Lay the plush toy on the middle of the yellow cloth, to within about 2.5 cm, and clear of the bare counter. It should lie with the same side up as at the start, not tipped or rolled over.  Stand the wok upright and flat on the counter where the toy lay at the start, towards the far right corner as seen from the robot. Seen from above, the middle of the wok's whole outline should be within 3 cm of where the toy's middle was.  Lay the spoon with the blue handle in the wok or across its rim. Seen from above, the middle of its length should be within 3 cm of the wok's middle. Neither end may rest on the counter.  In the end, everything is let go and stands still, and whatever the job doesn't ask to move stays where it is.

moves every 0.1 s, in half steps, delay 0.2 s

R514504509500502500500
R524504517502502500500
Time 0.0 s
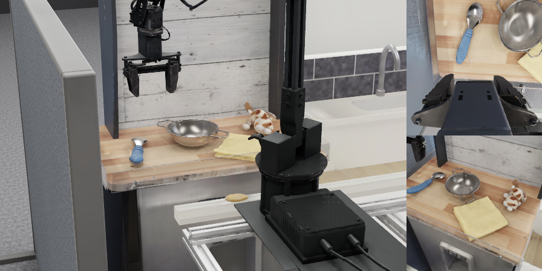C521 R473597561499600499406499465056

R551512536502506500500
R572518552504510499500
R584518560504516499500
R589520563502516498500
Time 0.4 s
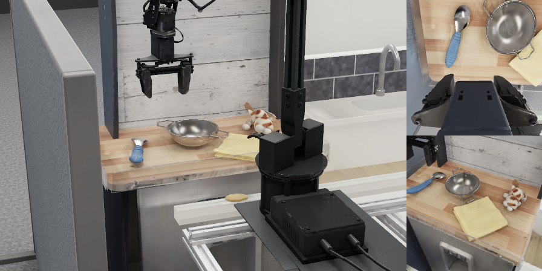C521 R482600567500600499405499469056

R589522563502514498500
R589522563502516500500
R589526563500516498500
R591524564502514498500
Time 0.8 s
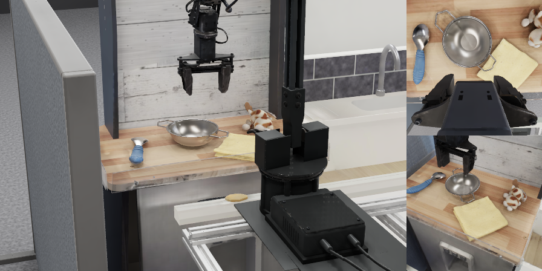C521 R497603577499600501403499477056

R585522562502514498500
R578522557502514498500
R556532543502508498500
R540538532502506498500
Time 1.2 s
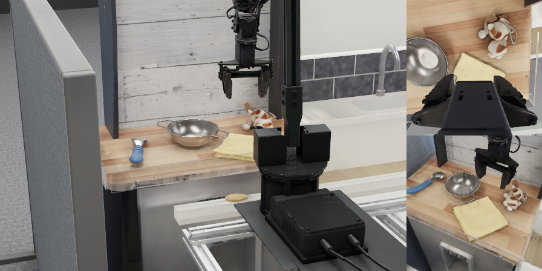C521 R515608588499600499401499488056

R518534517
R504528509
R497514505
R495504503
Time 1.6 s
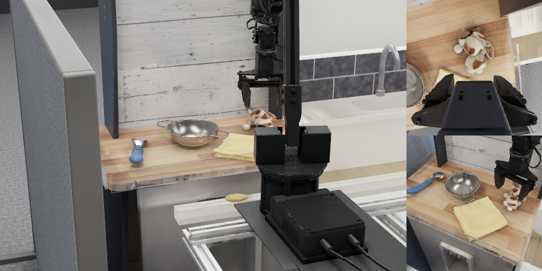C521 R522615593499600500400499493056

R495500505
R495500505
R495500505
R497500505
R496500501
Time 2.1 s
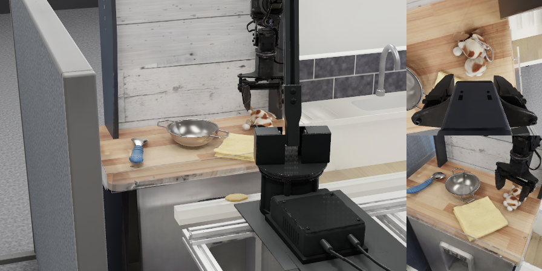C521 R522616594499600500400499493056

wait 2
R501518506
R504532509
R503528505
R502524500
R500522500
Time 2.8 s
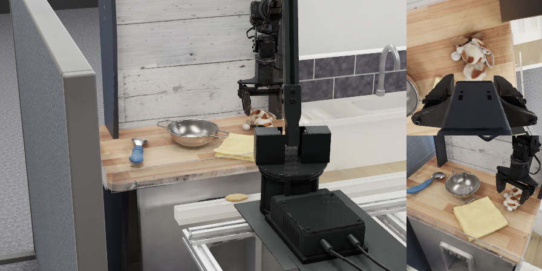C521 R522619595500600501400500493056

R500520500
R500518498
R500512498
R500514498
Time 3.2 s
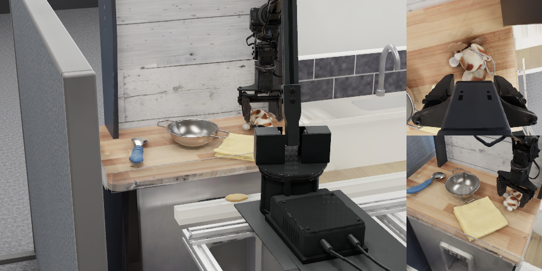C521 R522623596500600502400500492056

R502516498
R499516496
R499512496498500500460
R499506496498500500460
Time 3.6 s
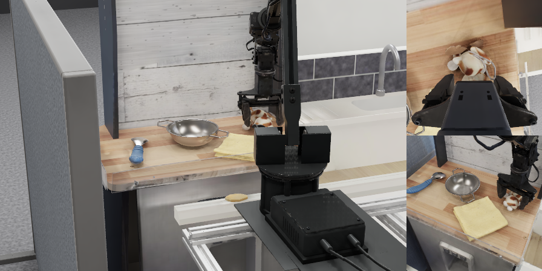C521 R523625597500600502400500492056

R499502496498500500471
R500502498498500500487
R500502498498500500487
R500500498498500502487
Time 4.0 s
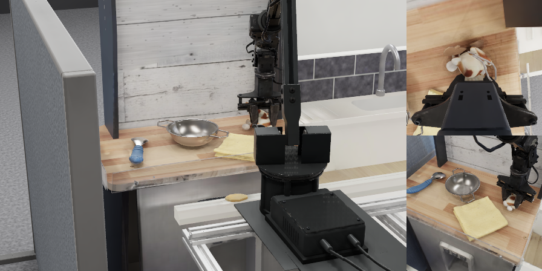C521 R523626597500600502400500492026

hold
hold
hold
hold
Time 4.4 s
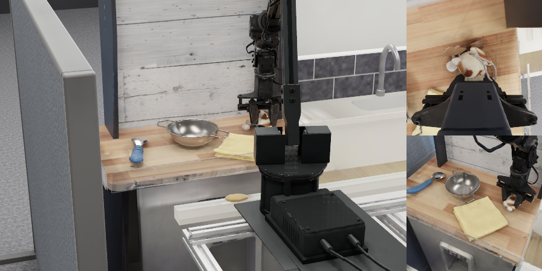C521 R523626597500600502400500491026

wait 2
R500486500
R500474500
R496452491
R494436483
R486444452
R477466421
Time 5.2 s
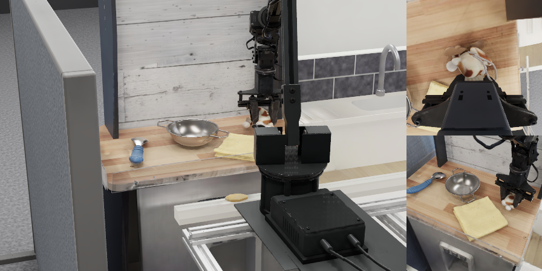C521 R522620594500600499400500491026

R474482407
R472486416
R478500433
R481512449
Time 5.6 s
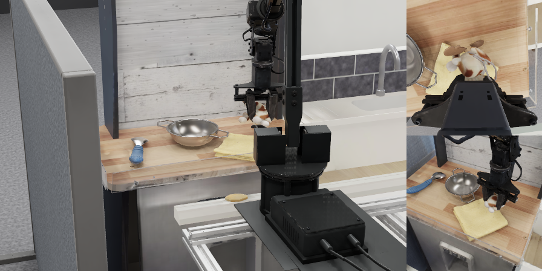C521 R519616576500600498400499492026

R488518472
R494518489
R498510498
R500504498
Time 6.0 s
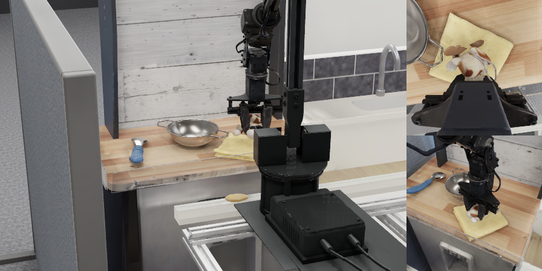C521 R517619570500600500400500491026

hold
hold
R496506499
R496514499
R495516497
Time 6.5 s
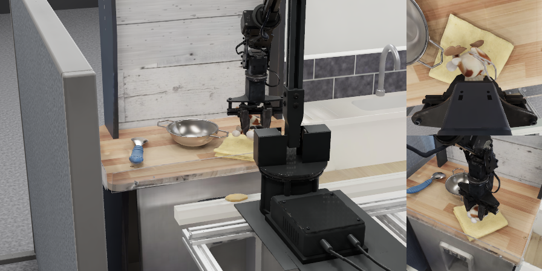C521 R516620570500600501400500491026

R497514497
R498514498
R498516498
R498514498
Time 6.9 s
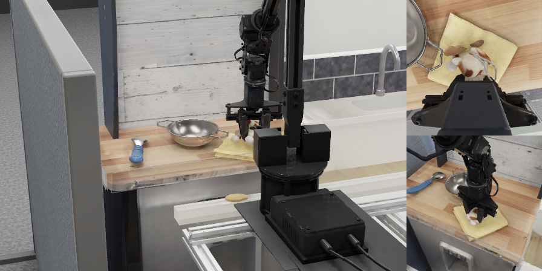C521 R516622570500600502400500491026

R500508498500502498530
R498502498500502500530
R498502498500500500520
hold
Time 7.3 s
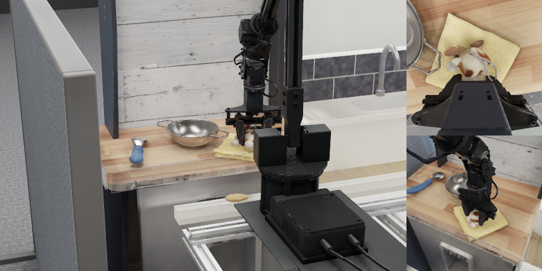C521 R516624570500600501400500492052

hold
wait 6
R500482500
R500464500
R492434502502496500500
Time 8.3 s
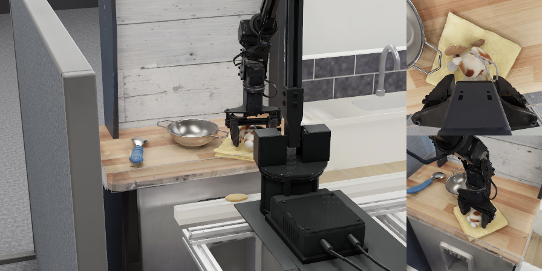C521 R516624570500600501400500492055

R483412506503494497500
R445436518509476484500
R408470522513458473500
R384494514512446469475
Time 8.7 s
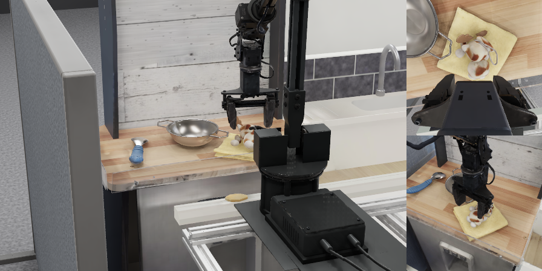C521 R513614569503600499401503489055

R380508513511446467475
R384510510512450469486
R389512509513454473500
R421526511512464479500
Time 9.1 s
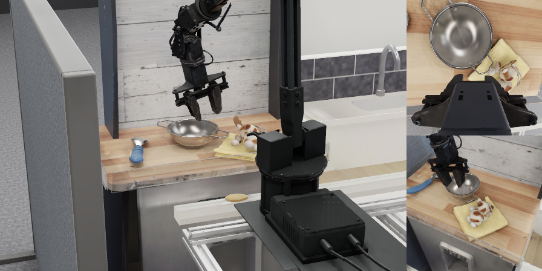C521 R490612574525596514414529457030

R447538511509474484500
R478534511504486491500
R494528509502494498500
R502512508
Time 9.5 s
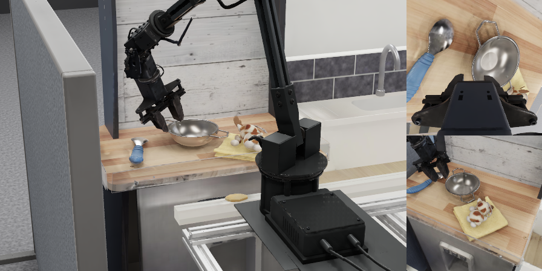C521 R479617575533591524428541444030

R501502506
R501496506
R501498504
R501498504
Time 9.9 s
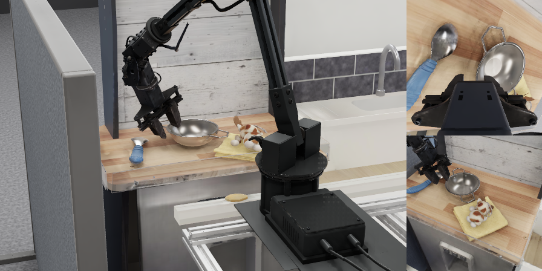C521 R478620576533591525429541443030

R499496504
R501498504
hold
R505508503
R506514507
R507516505
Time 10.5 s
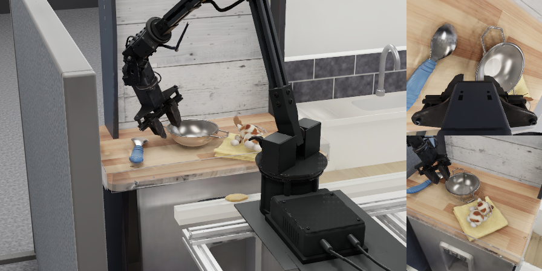C521 R478620577532591527429542443030

R507514505
R507510503
R509512502
R509514502
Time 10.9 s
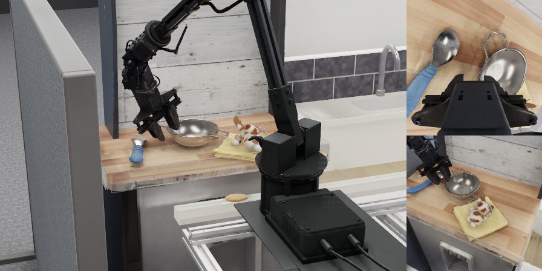C521 R478622578531591527429541443030

R509514504
R509510502500502498470
R506506501500502498470
R504502499500502500485
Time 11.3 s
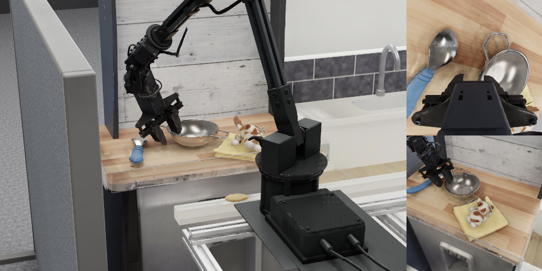C521 R479624579531591528429542443022

R504502499498502498495
R504502499498500498495
R502502498498500500495
R504502499
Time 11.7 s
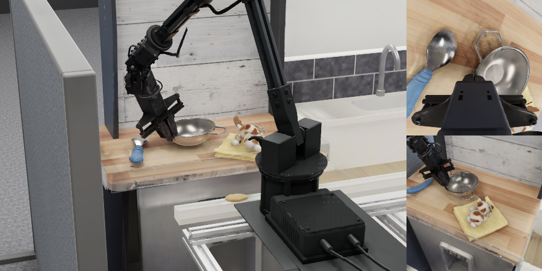C521 R479624579532591528429542444005

R504502499
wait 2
R502488500
R502474500
R503446503
R503424505502502502495
R536436525505510503495
R565456547503516505495
R590478557503522503495
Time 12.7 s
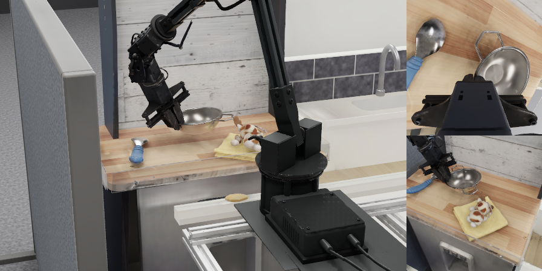C521 R483616579535590526430543444005

R598490559503526503495
R592494556502522502495
R587496553503520503495
R562514542503516503495
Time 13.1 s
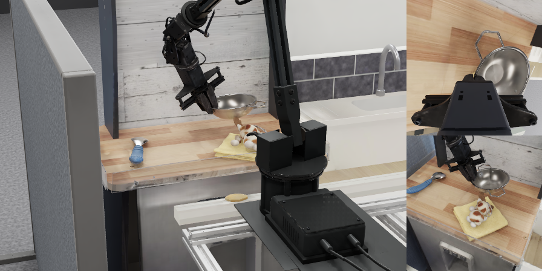C521 R502614589538591518421542456005

R541532530504512501495
R519534514
R506524507
R499508506
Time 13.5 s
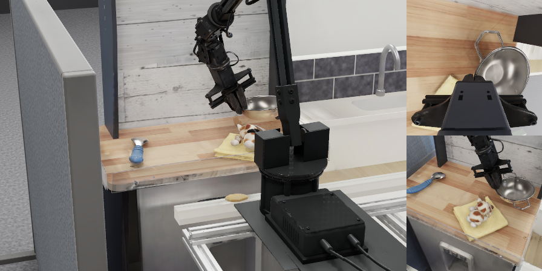C521 R512618595538591516417541463005

R497500505
R497496505
R497494505
R497494505
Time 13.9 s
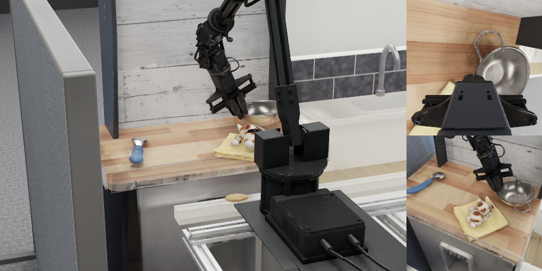C521 R512620596538591517417541464005

R497494505
R497494505
R498498502
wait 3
R499506504
R499512504
R501514504
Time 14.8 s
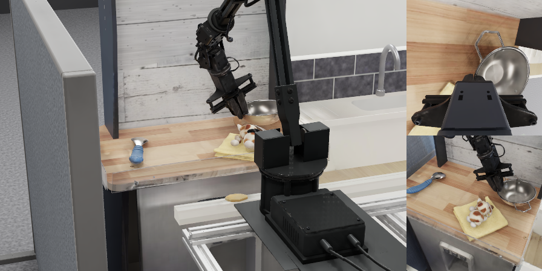C521 R512620596538591518417542463005

R502516502
R502514500
R500514500
R500514500
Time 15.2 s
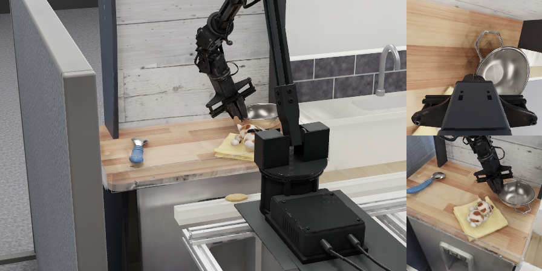C521 R512623597538591518417542463005

R500508500498500498515
R500502500498500500515
R502502498498500500511
R501504496
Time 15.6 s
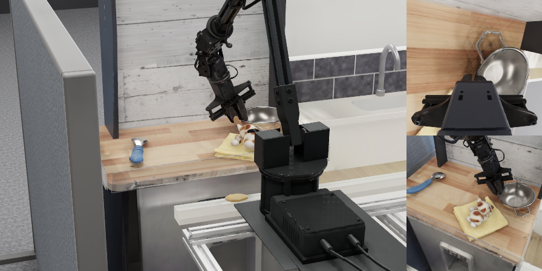C521 R512624597538591519417542463013

R499504496
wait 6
R495484497
R489468494
R468452482499504504500
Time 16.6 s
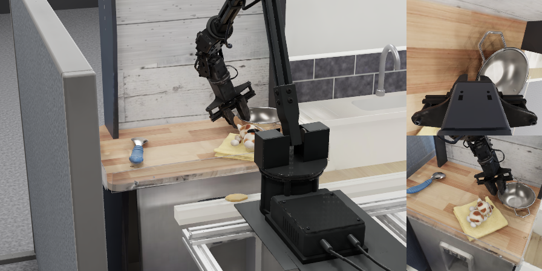C521 R512624597538591518417542463019

R447440472498508511500
R420454460499512516500
R405480449497520523500
R402492441493520524525
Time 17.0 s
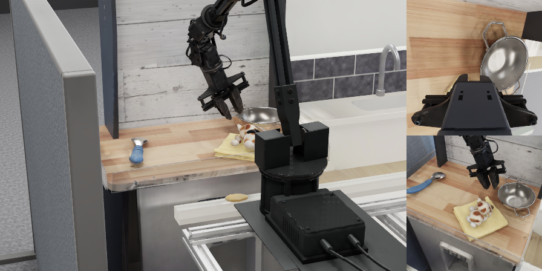C521 R506617592536592512414538467019

R402492441495520524525
R402492441497522525513
R403492439498520527500
R408494444499518525500
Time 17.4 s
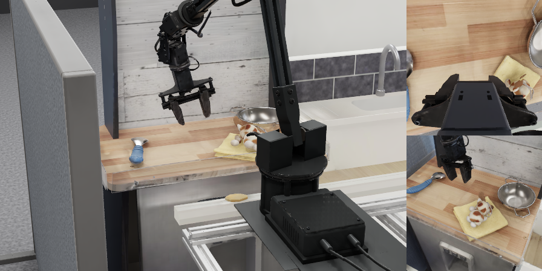C521 R485617579520598502403520484043

R415496445499518523500
R434510457500512518500
R450522468501508514500
R473526481500504508500
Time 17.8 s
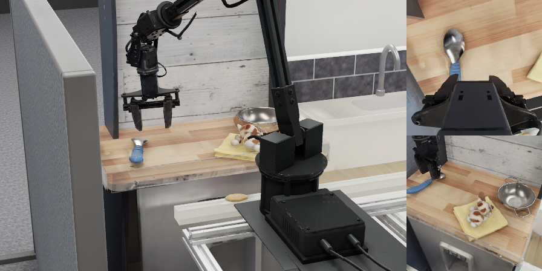C521 R470616570506600500400506497044

R492526490
R497516497
R499506496
R499502496
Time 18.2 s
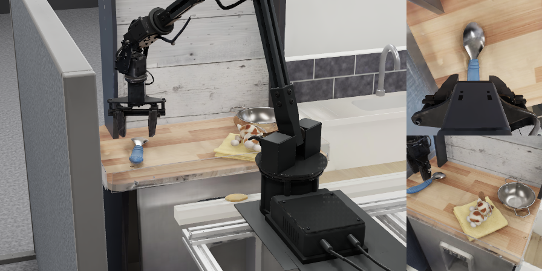C521 R465619568500600502400500499044

R497502497
R497500497
R499502496
hold
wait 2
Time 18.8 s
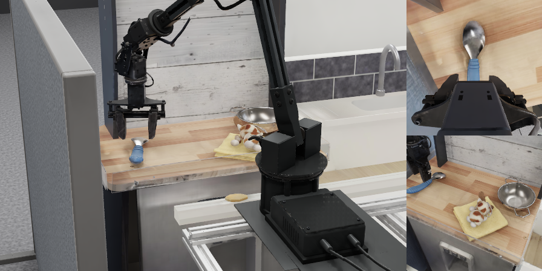C521 R465620568500600501400500500044

R497514497
R495526495
R496526493
R499522496
R500518498
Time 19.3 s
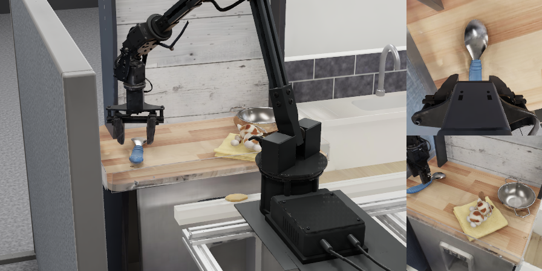C521 R464623567499600502400499499044

R500516500
R500516500
R500510500
R502512500
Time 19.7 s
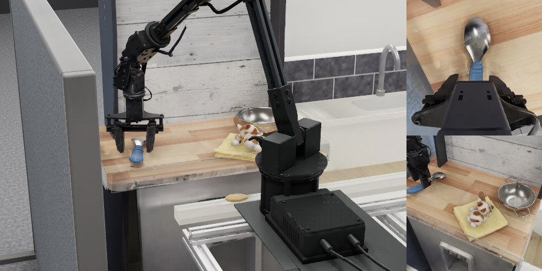C521 R464626567499600501400499499044

R502514498
R502512500
R500506500500502500460
R500502500500502498460
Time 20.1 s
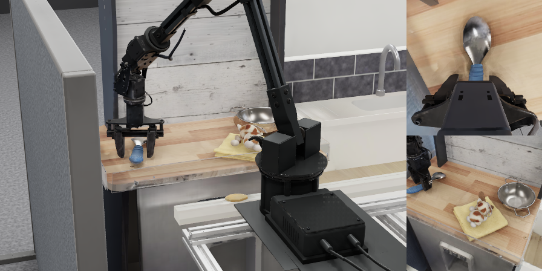C521 R464629567500600501400500499044

R500500498500500498471
R500500500500500500478
R500502500500500500478
R500500500500500500478
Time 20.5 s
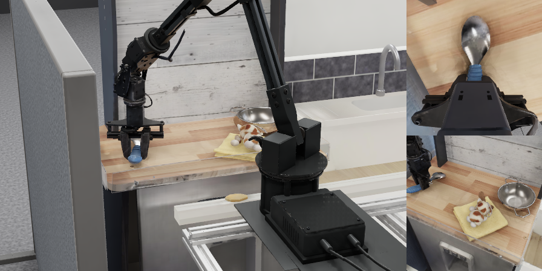C521 R464629567499600501400499500022

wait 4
R500486500
R500472500
R498446502
R499424504
R527422521505488503490
R557432535505476503490
R584458548503470503490
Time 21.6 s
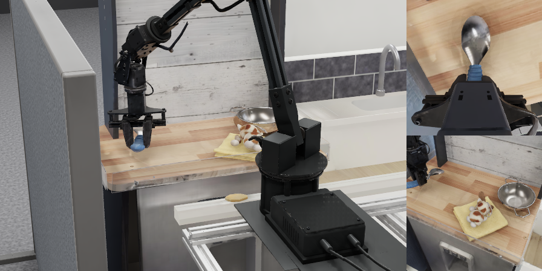C521 R466619565502600499400502495022

R600478558503470503490
R609488559502472502490
R608488557500472502490
R608488555500472502490
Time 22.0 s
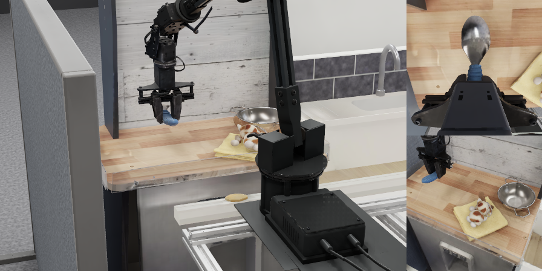C521 R480614574501600500404501471022

R610488556502472502490
R608486555502472502490
R608488555500472502490
R602492556500474502490
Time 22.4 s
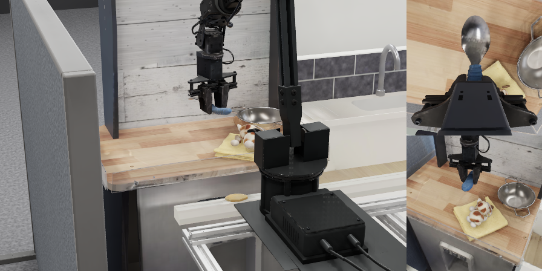C521 R504612585501600500418501443022

R599496551500476500490
R575516537500484500490
R552532526502490500490
R528534515
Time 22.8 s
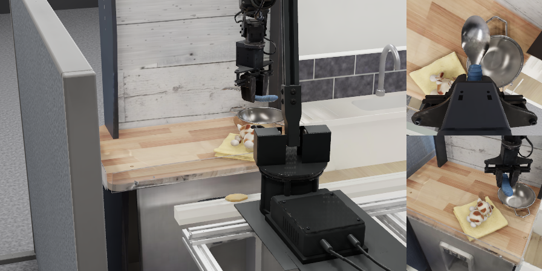C521 R519612594501600500430501429022

R512526508
R507512503
R505502503
R505498503
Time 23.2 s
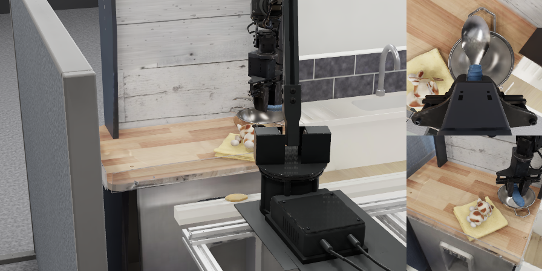C521 R524617596501600500433501426022

R505498503
R505498503
R505498503
R504500501
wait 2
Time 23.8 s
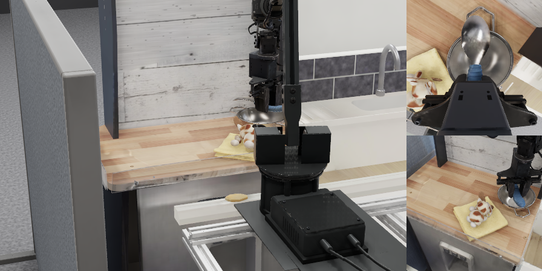C521 R524617597501600501433501426022

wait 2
R500508502
R503512503
R503516503
R501514504
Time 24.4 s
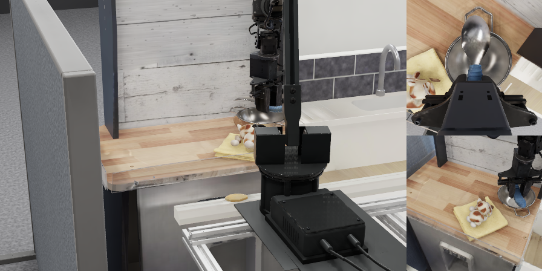C521 R525618597501600501433502426022

R500514502
R500516500
R500512500
R500508498498500500514
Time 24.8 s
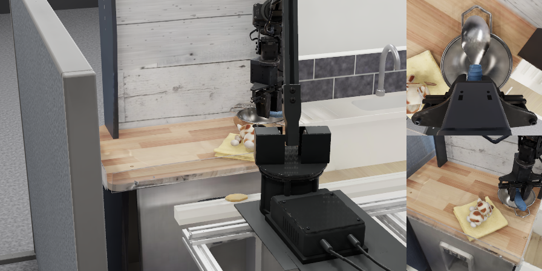C521 R525621598501600502433502426022

R500504498498500500513
R500502500500500500510
R500502498
hold
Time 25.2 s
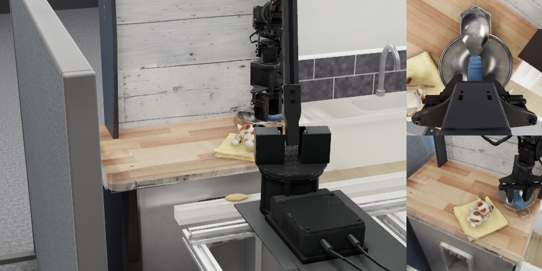C521 R525622598501600501433502426033

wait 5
R500482500
R500468502
R489442496
R480420492
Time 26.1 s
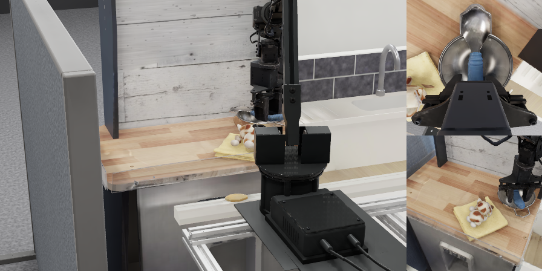C521 R525622597501600499433500426034

R447434481504498501522
R419462466504500499522
R399476458502496500511
R395484449500494500500
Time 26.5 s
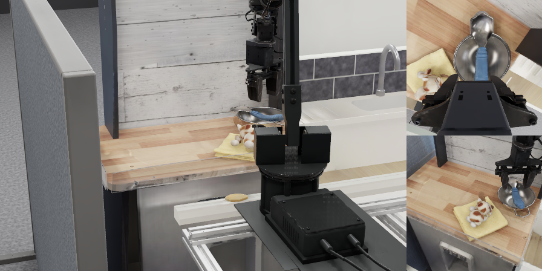C521 R520610596500600501431501428049

R404486451
R409486456
R427490462
R440492466
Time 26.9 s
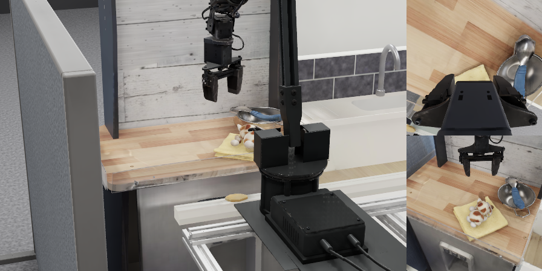C521 R501608588500600502431501428055

R458492474
R470494482
R485496489
R494496493
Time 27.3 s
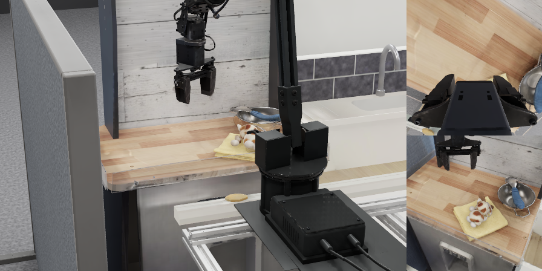C521 R490607583500600502432501427055

R499496496
R499496496
R499496496
R499496496
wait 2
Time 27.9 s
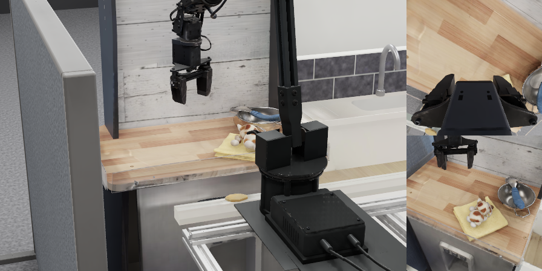C521 R489606582500600502432501426055

hold
hold
hold
hold
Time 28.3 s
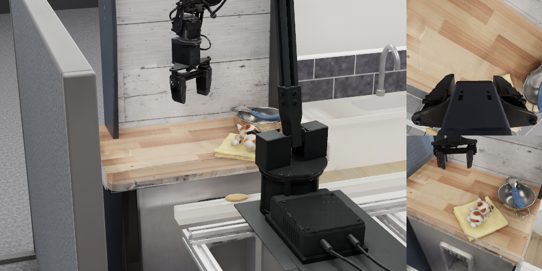C521 R489606581500600502432501426055

hold
hold
hold
hold
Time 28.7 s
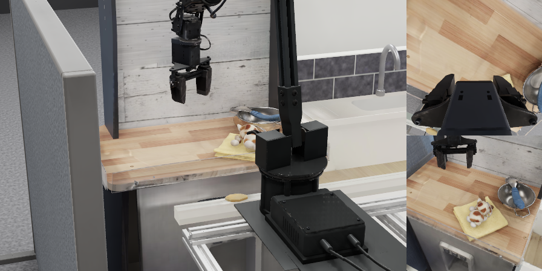C521 R489606581500600502432501426055

hold
hold
hold
hold
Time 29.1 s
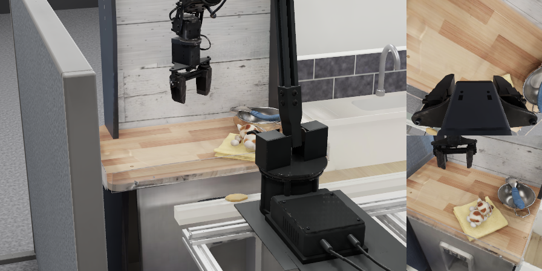C521 R489606581500600502432501426055

done
